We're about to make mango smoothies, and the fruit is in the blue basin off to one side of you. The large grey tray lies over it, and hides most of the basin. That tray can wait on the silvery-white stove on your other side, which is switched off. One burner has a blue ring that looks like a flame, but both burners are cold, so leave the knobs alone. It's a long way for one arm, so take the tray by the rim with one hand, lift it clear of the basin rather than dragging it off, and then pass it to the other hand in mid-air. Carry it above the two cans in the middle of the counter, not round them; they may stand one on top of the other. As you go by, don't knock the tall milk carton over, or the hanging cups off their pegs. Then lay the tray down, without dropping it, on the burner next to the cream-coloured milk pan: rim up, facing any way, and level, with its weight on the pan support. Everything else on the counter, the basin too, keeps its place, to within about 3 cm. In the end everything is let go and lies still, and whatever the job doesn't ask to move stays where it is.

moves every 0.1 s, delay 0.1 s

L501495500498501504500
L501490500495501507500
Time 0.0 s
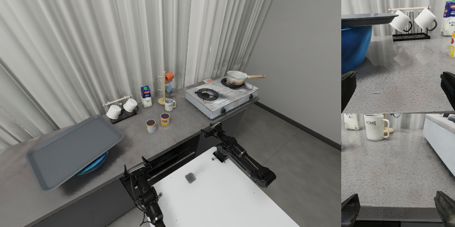C542 R572695420450521584585492552099 L446688342447504584585507553098

L502482500491502513494
L502472501488503518494
L500468501486503521493
L498469501484502521495
L495472501483501520494
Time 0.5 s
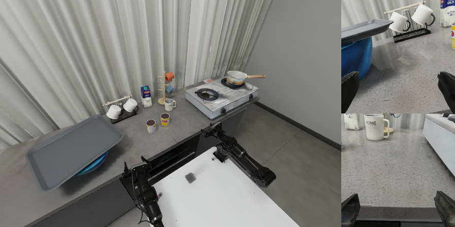C542 R572695420450521584585492553099 L446683341448507585583529548091

L493474501482501520500
L490476502481500519495
L488478503480499518500
L485480504480499517494
L484482504479498517495
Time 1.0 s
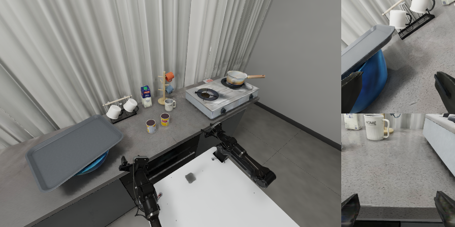C542 R572695420450521584585492552099 L443675342445516582572559536083

L482483505479498517494
L480484505478498517500
L479485507478497516495
L478486508478497515500
L478488509477497515494
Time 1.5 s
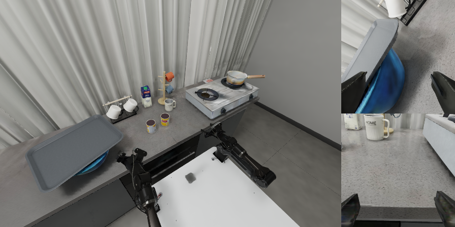C542 R572695420450521584585492552099 L436671344440528574558580517074

L477488509477496516495
L476489509478495515494
L476489507481494514500
L479489504485495512500
L482490502487495510500
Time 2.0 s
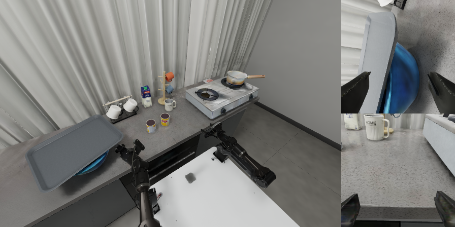C542 R572695420450521584585492552099 L429669350433538564544589492067

L483490500488496510500
L484490499489495510500
L485489498490495510500
L485489497491495509500
L485488497492495509493
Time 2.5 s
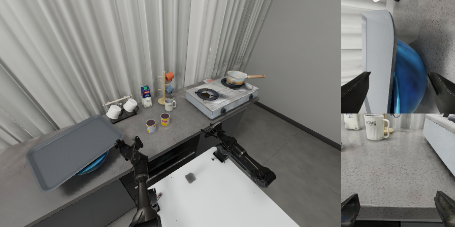C542 R572695420450521584585492552099 L426669353430542558538590480067

L485488497491495509493
L486488494493495508500
L489488492495495507500
L490489491496495506500
L491487490498495506500
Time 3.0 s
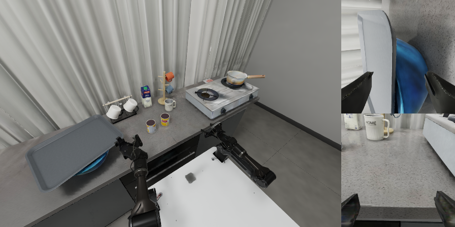C542 R572695420450521584585492553099 L424670356429544555535590473060

L491487490498496506500
L491487490498496506500
L492490491498496505500
L494493493499497503500
L497496495
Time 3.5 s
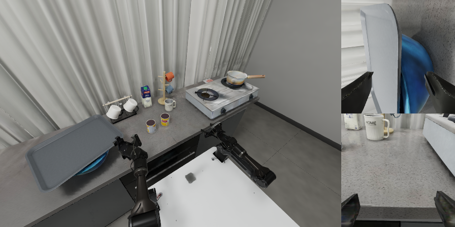C542 R572695420450521584585492552099 L422668354426542552533590473060

L499498497
L500498498
L500499499
hold
hold
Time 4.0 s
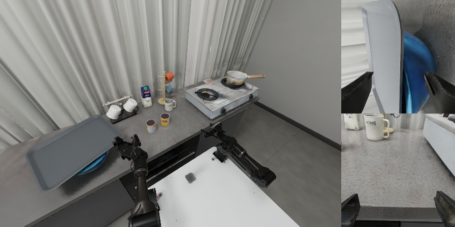C542 R572695420450521584585492553099 L422667353425542551532591473060

hold
L495503505499496501490
L489507509498493502490
L483510513497488503486
L482513515495487504490
L483511513496488504495
L488506506498491503500
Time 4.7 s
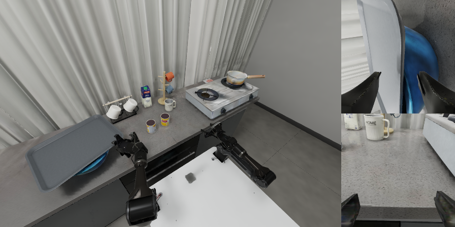C542 R572695420450521584585492553099 L417670358419541542532591472043

L489504503498492503495
L490504502498492503495
L490504501498492503500
L490503500498492503500
L492501498498493503500
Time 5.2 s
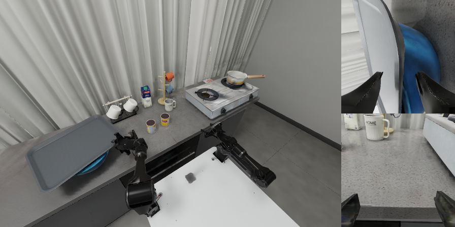C542 R572695420450521584585492553099 L414673362416541535532590472038

L492500497498494503500
L491500497499495502500
L490500497499496502500
L492499495499496502500
L495498495500497502500
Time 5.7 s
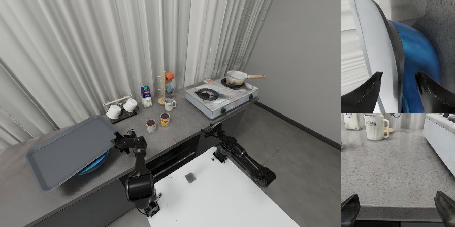C542 R572695420450521584585492553099 L412675364414541532533590472038

L497497495500497502500
L497496494500497502500
L497497494500497502500
L497497494500497502500
L497497494500497502500
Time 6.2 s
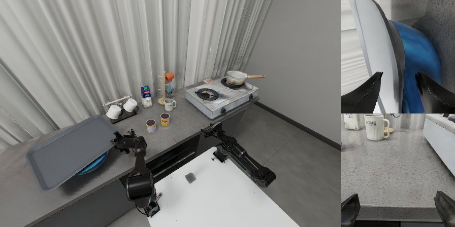C542 R572695420450521584585492553099 L411675364414541531532590472038

L498498495
L498499496
L499500497
hold
hold
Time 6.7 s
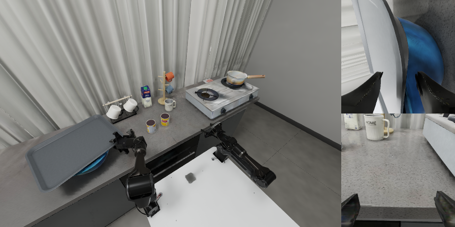C542 R572695420450521584585492553099 L410674363413539529532591473038

hold
L500501499499500500462
L500501499499500500462
L500501500499500500478
L500500500500500500490
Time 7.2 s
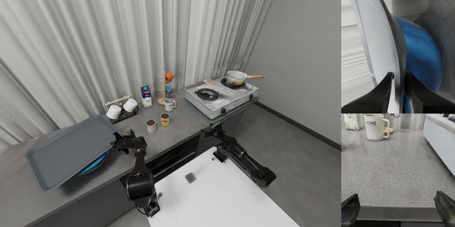C542 R572695420450521584585492553099 L410674363413539529532591472011

L500499500500500500490
L500499500500500500490
L500487500500500501490
L500475500500500503490
L500460499500501504490
L499447498501501506490
L498432494500503508490
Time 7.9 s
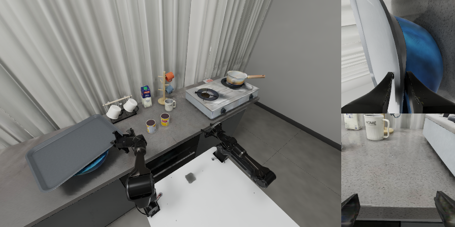C542 R572695420450521584585492553099 L411672363414542528534590473011

L497420491500506509490
L498415488499509509490
L498414488499511509490
L499428491500511508490
L500440496501510508490
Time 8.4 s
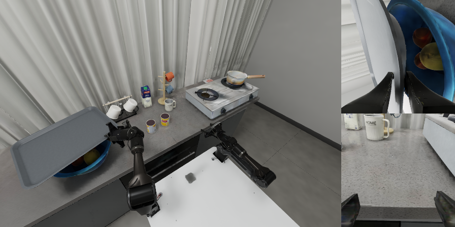C542 R572695420450521584585492553099 L411649358414542530534590471011

L500455503502510509490
L500465508503509510490
L500469511504509510490
L500469512504509511490
L500468513505510511490
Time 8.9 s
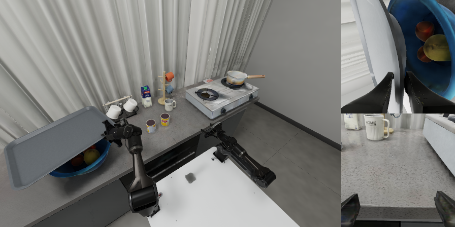C542 R572695420450521584585492553099 L410644355415545529536588468011

L500468513505510511490
L500470513505509510490
L501476513505508509490
L501484512504506506490
L501491510503505504490
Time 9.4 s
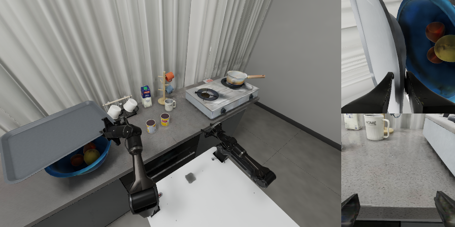C542 R572695420450521584585492553099 L410637356414538534528591469011

L501496508502503501490
L501499505
L501501502
L501502502
L501502502
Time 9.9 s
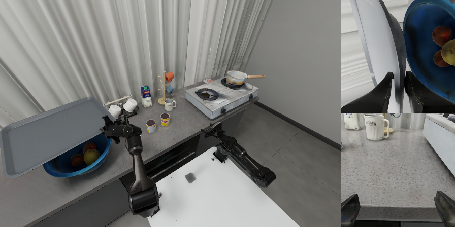C542 R572695420450521584585492553099 L410635358414535537525592470011

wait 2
R497493499498499504500 L506501506500503500490
R495485498495499507500 L512501512500507500490
R490472497491498513492 L520501519500511500490
R487457496489497518492 L525501524499514501490
R484446496489497521492 L531501527499517501490
R484445496488497521495 L535502529499519501490
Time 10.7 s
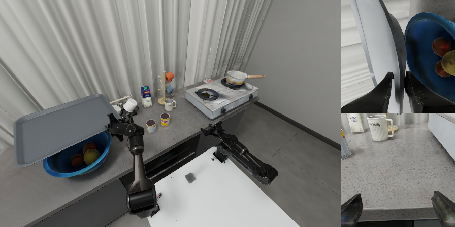C542 R569691419446526580584509554091 L416635364419535546521592467011

R488456497491498515500 L528502521500515501490
R488458497491498515500 L529502519500515501490
R486456497490498515500 L532502520500515500490
R488459498492498513500 L528501515500513500490
R487457497491498514493 L532501517500515500490
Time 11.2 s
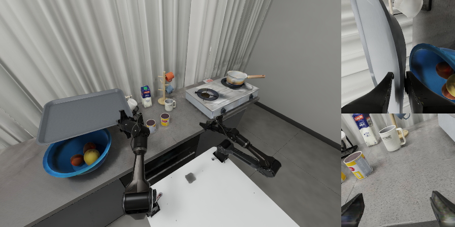C542 R564678417438528574578535552088 L428636374430534563512592463011

R485456497490498515493 L537501518500517500490
R487460498492498514500 L532500514500514500490
R486458497491498514495 L535500514501515500490
R484457496489498515495 L539500514501517500490
R486460496491498513500 L533501511501514500490
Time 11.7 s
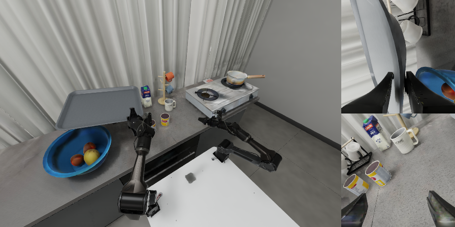C542 R558668417433529568570555546078 L441636381443534575504592461011

R485459496490498513500 L537500511501516500490
R483457495488498514500 L541500510501517500490
R485460496490498512500 L535499507500515500490
R484460495489498513492 L538499507501516500490
R483459494488498513492 L542499506501517499490
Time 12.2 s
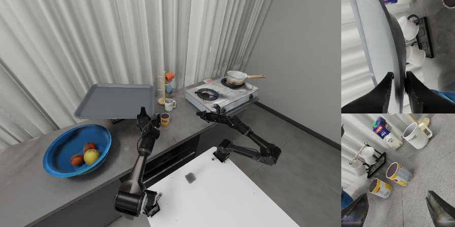C542 R552657416427531561560572535075 L455637386459534585494592461011

R485462494490499512500 L537499504501515499490
R484461493489499512500 L541498503501516499490
R482460493488499512500 L544498501501517499490
R486463495490500510500 L538498500501515498490
R486462495490500510492 L539498499501516498490
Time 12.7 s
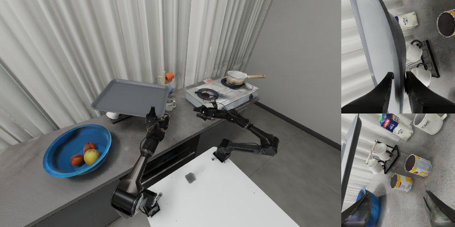C542 R544648413421533552549585519070 L470637388475534591485591462011

R486463495490500510492 L538498498501515498490
R486463495491500510500 L536498497501515498490
R488465495492500509500 L532497496502513497490
R491467496493500508500 L527497496502511497490
R493469496495500508500 L522497496501509497490
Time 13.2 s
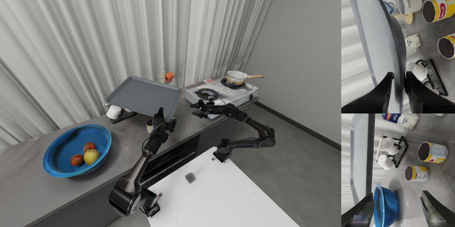C542 R537641411418535546541591503063 L483637388490534594478591465011

R495472496497499507500 L518496496501508497490
R496473496497499507500 L516496496501507497490
R498475496499499506500 L515495497502506496490
R499475497500500506492 L515494497502506496490
R499475497500500506492 L515494497502506496490
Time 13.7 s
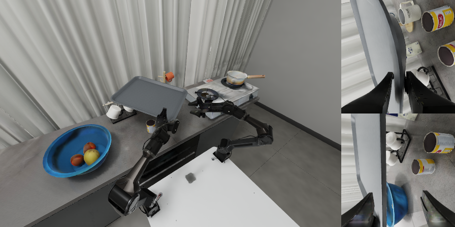C542 R534638410416536541537593494061 L487638388496535594475590465011

R498474497499500506500 L516494497502507496490
R500475498501500505500 L514494497502506496490
R503477498502500504500 L512494498502505496490
R504479498503500504500 L510495498502504496490
R505480498504500504500 L508495498502504496490
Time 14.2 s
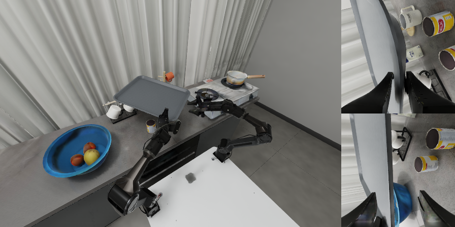C542 R532636410416537540535593489055 L490638388499535594474590466011

R505480498504500504500 L508495498502504496490
R505480499504500504500 L507495498501503496490
R504483499504500503500 L506496498501503496490
R503489499503500502500 L504497498501502497490
R502495500 L502496498
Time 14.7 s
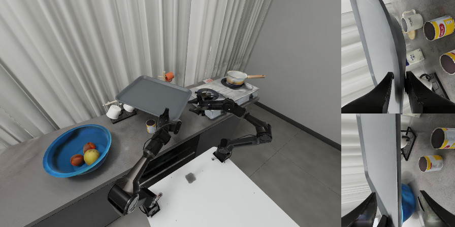C542 R532633409415534541533594491055 L491638388502534594475591467011

R501498500 L500497499
hold
hold
hold
hold
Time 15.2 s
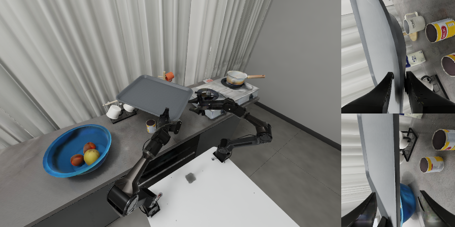C542 R532632410415533541533594492055 L492637387503533594476592469011

hold
R492503505500500500493
R484505509500501499493
R478506512500501499491
R476506513500501500493
R478504512
R484501509501501501500
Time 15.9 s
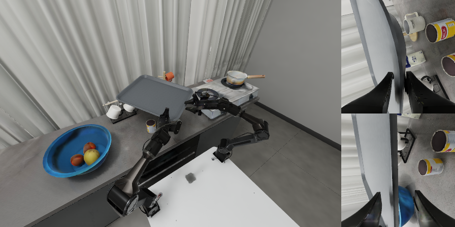C542 R526635413416536541536593491043 L492636387503533594476592469011

R488499507
R491498506
R491498505
R492497504
R494497503
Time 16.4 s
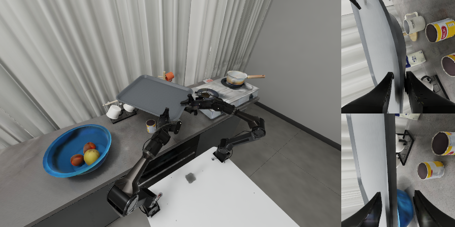C542 R521638416417538542537592490043 L492636387503533594476592469011

R495496503
R494496504
R494496503
R496495502501500502460
R499494500501500502460
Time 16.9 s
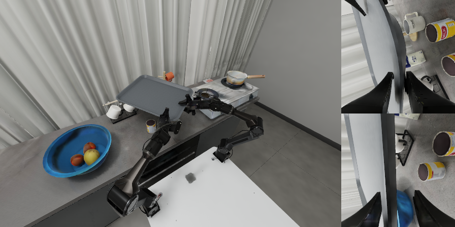C542 R518639417417538542537592490035 L492637387503533594476592469011

R501495500501500501473
R502499500501500500488 L500497500
R502502500500500499489 L500497501501500503490
R502502500500500499489 L499497501501500503490
R502502500 L498497501501500503490
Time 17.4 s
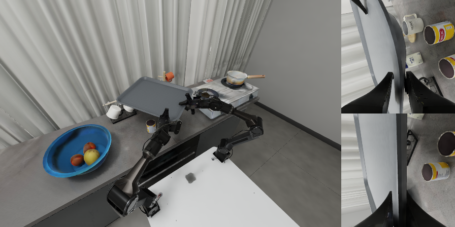C542 R517637417417535542535593491012 L492637387504534594479592467011

R502502500 L499497501501500503490
R502502500 L499497500501500503490
R502502500 L499498500
R501503500
R501503500
R501503500
R501503500
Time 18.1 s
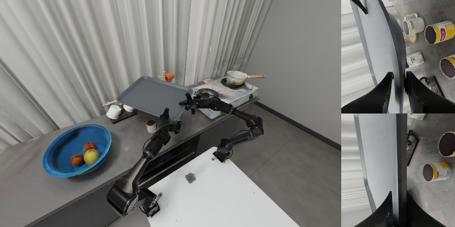C542 R517636417416535542535593492012 L492637387504534594478592468011

R501503500
R501503499
R500503500
R500503500
R500503500
R500503500 L499500500500500501540
R500503499 L499500500500500501540
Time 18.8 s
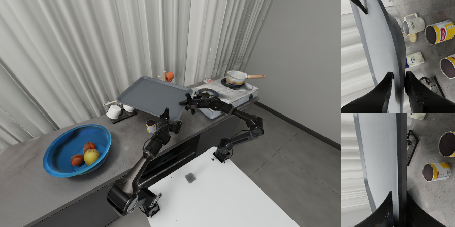C542 R517637417416535542535593490012 L492636387504533594475592469016

R500502500 L499504500498499496536
R498488501509498502490 L500507499496498490516
R497481501510498505490 L501508499496498490500
R497481501509498505490 L502508499497498491500
R497483500506499506490 L502507499497498493500
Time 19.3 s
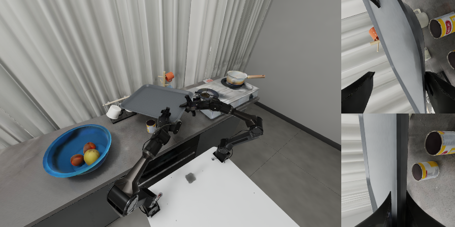C542 R518642418419542542540591486011 L491634387503531595470591472057

R498486499503499505490 L503507499497499494500
R499489499501500505490 L502506500498500497500
R500491498499500504490 L502506500
R500492498498500504490 L502505500
R500493499498500504490 L502505501
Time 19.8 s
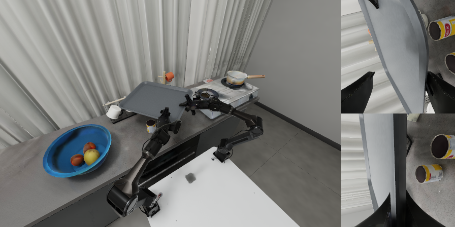C542 R518640418418539543539592492011 L491635387503531595475592471057

R500493499499500504490 L501505501
R500494499499500503490 L502504501
R500494499499501503490 L502504501
R499495499498501503490 L501504501
R499495499498501503490 L501504501
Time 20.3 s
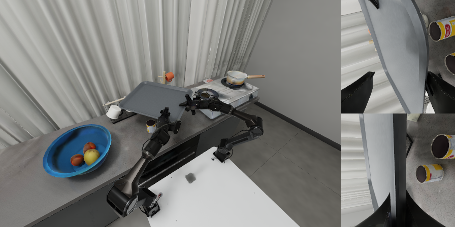C542 R518640418418539543539592492011 L491634387503531595475592471057

R499495499499500503490 L501504501
R499496499 L501504501
R499496499 L500504500
R500496500 L500504500
R500497500 L500504500
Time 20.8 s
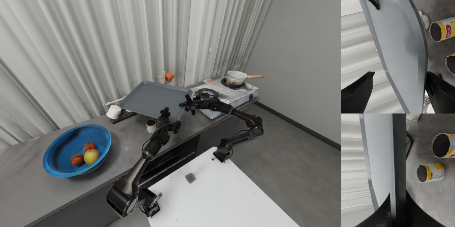C542 R518639418418538542538592491011 L492634387504530595475593471057

R501498501 L499503500
R501498501 L499503500
L499503500
L499503500
L499502500
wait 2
L493496487499501501500
L488491474499503500500
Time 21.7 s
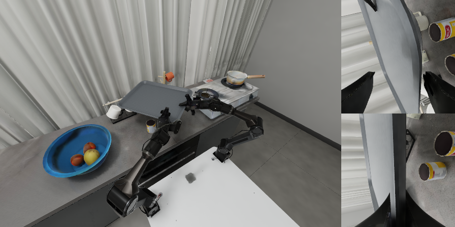C542 R517639417417537542537593491011 L492635387504531595475592471057

L488490474500504500500
L484489470500505500500
L481491467500505500500
L484493470500505500500
R504494504500501503490 L487494474501505500500
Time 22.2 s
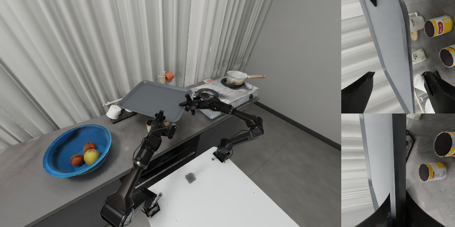C542 R518639417417537542537593491011 L485631375509532594473592471057

R507487508500502506490 L490495479501505499500
R513477514500504510490 L496497487501505499500
R518470518500505513490 L503497494501504498500
R515472516500505512490 L506497500501503497500
R519474517500506510490 L505497502501502497500
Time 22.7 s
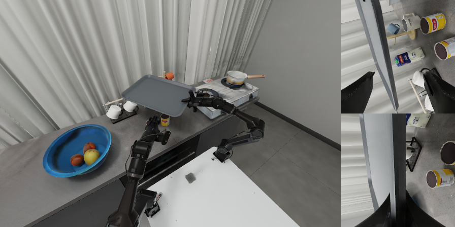C542 R523633423417530547528595489011 L480631368511533594471591471057

R523477519500507509490 L504497502501502498500
R527480523500509507490 L505496502501502497500
R518486514498506505490 L504496502501501497500
R519491514498506503490 L503496502
R522495516497507502490 L502496502
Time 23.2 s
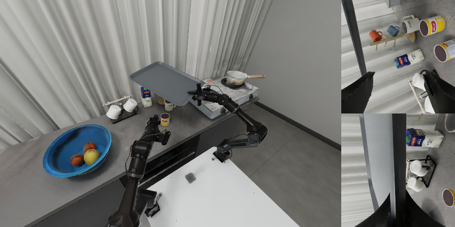C542 R533624433422519559517598490011 L481631368513533593471591471057

R527496520496509501490 L501496502
R518497514496505502490 L500496502
R519497513496505502490 L500497501
R522498514496506502490
R526499517495508502490
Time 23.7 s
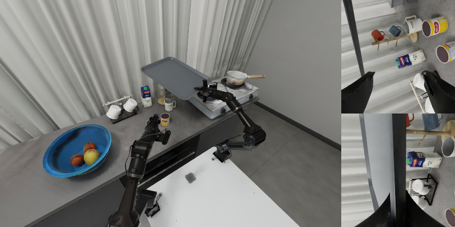C542 R546621442432518571515598489011 L481630368514532594473592473057

R517500511495505503490
R517501511495504503490
R520503513494505503490
R525503517494507503490
R515504512494504503490
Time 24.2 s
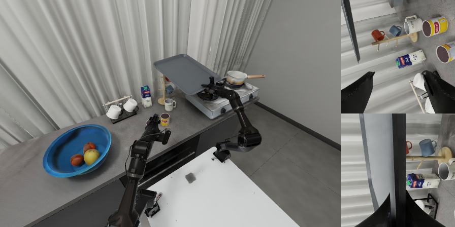C542 R560619450445518581514598487011 L481630368514532594473592473057

R515506514494504504490
R518508516493504504490
R525509520493506504490
R515509516493503505490
R515511515493503505490
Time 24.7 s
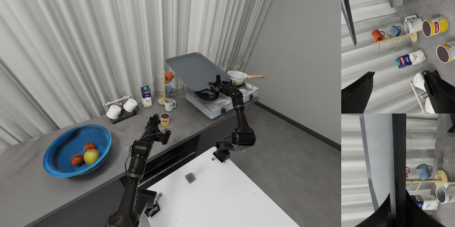C542 R574619456460519590513598485011 L481629368514532594473592473057

R517513515493504505490
R524514518493506505490
R514513514494503506490
R513520513493502506490
R514527513492503506490
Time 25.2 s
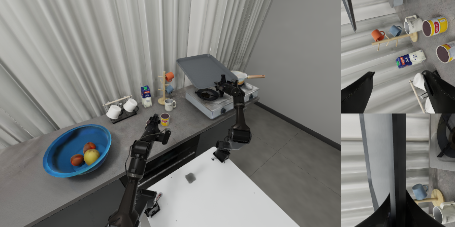C542 R586622462473522594512597480011 L481629368514532594473592473057

R518535515491505506490
R511530513492502507490
R508535510492501506490
R506540508491501505490
R506545508491501506490
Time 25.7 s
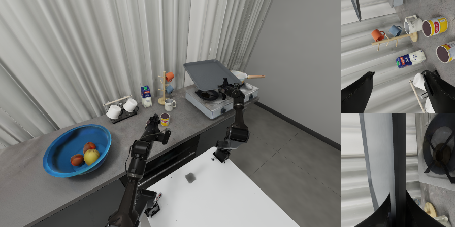C542 R596632465484528594511596473011 L481629368514532594473592473057

R501535506492500507490
R496537504493498506490
R492540502494497507490
R491546501493497507490
R488549500494496507490
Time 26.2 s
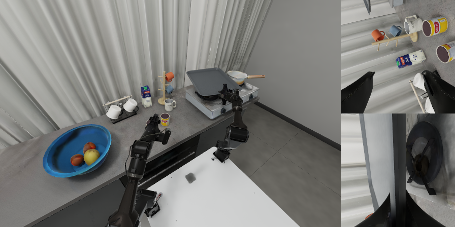C542 R601646467489535593511593466011 L481629368514532594473592473057

R485548499495495507490
R484534499496494508490
R483530498497494508490
R481529498498493509490
R480529498498493509490
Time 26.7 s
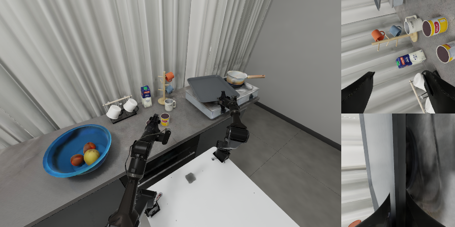C542 R602661467492537592511592464011 L481629368514532594473592473057

R478528498497492509490
R477524498497492510490
R474520499497490510490
R472519499497489511490
R469517499497488511490
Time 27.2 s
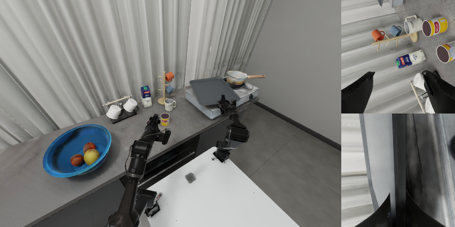C542 R605669467497536593511593464011 L481629368514532594473592473057

R467516499497487511490
R466513499497486511490
R465513499498485511490
R463513499498485511490
R463514499498485511490
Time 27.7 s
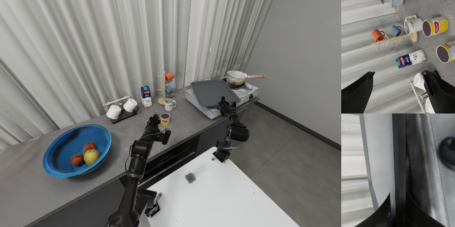C542 R606673466500537593510592463011 L481629368514532594473592473057

R463512499498484511490
R463511499498484510490
R463509499498483510490
R463509499498483510490
R463509499498483510490
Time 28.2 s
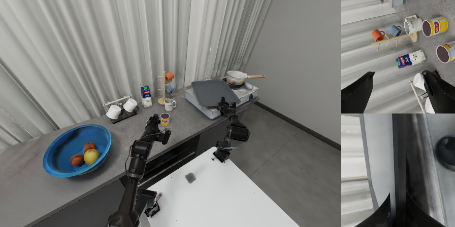C542 R606673466500537593508593464011 L481629368514532594473592473057

R463509499498483510490
R464508499498484508490
R465505498499484507490
R466504498499484505490
R467503498499484505490
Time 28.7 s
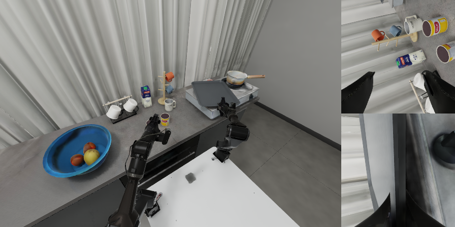C542 R606675467499538593504593462011 L481629368514532594473592473057

R468501498500485504490
R470500498500485503490
R474500498500488503490
R481499498500491503490
R488500498500495503490
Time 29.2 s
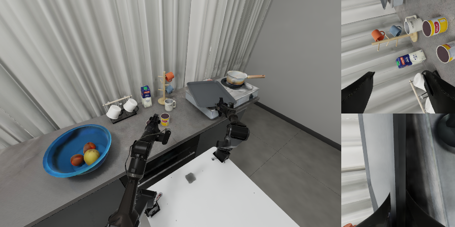C542 R600676467489538592506593463011 L481629368514532594473592473057

R495499499500498502490
hold
hold
hold
R501499500500501502531
R500499500500501502531
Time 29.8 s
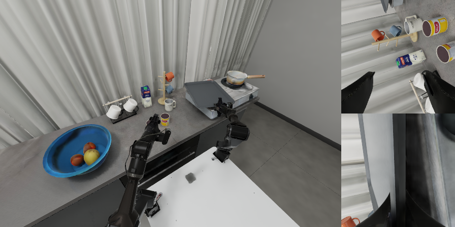C542 R598676466485538591507593463014 L481629368514532594473592473057

R501500500500501501523
R503500500500501500505
R503501500
R502501500
R502501500
R503498492
R505494483
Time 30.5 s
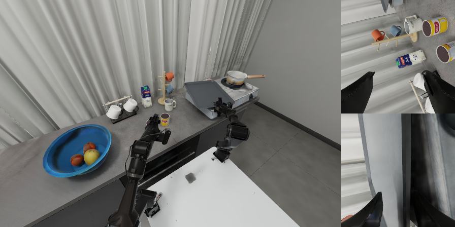C542 R597675466484537591506593463040 L481629368514532594473592473057

R505493477
R504497476
R503500479
R504502483
R505503487498502502500
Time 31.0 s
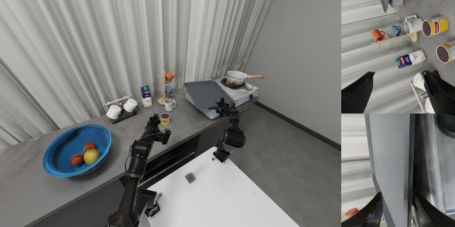C542 R598670458483536592508593465040 L481629368514532594473592473057

R505504492498502502500
R505504494498502502500
R505504494499503502500
R506503494499503502500
R506503494499503502500
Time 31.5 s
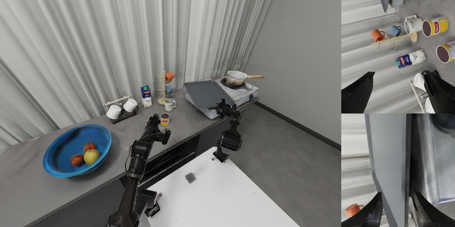C542 R598669454482536591508593465040 L481629368514532594473592473057

R507503495498503502500
R506504498499503502500
R506504500499503502500
R506504502499503502500
R506504502499503503500
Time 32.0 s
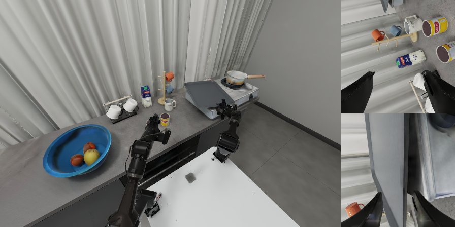C542 R598669451482537591508593464040 L481629368514532594473592473057

R506504502499503503500
R506504503500503503500
R505503503500503502500
R504502502
R504501501
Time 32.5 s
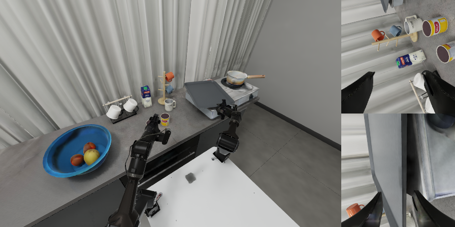C542 R599669451483537591507593464040 L481629368514532594473592473057

R502501501
hold
hold
hold
hold
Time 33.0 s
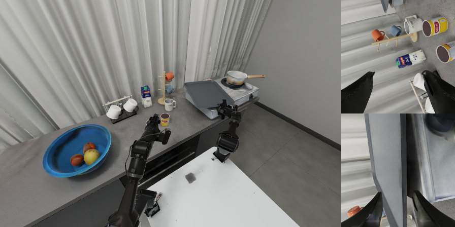C542 R600669452484536592506593464040 L481629368514532594473592473057

hold
hold
hold
hold
hold
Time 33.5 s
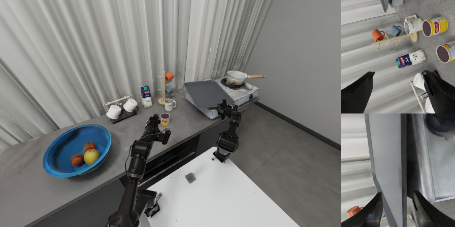C542 R600669452484536592506593464040 L481629368514532594473592473057

hold
hold
hold
hold
hold
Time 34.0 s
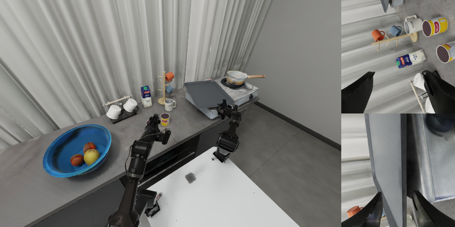C542 R600669452484536592506593464040 L481629368514532594473592473057

hold
hold
hold
hold
hold
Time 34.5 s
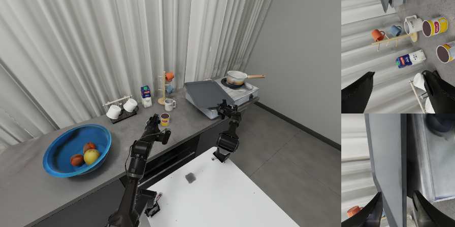C542 R600669452484536592506593464040 L481629368514532594473592473057

done
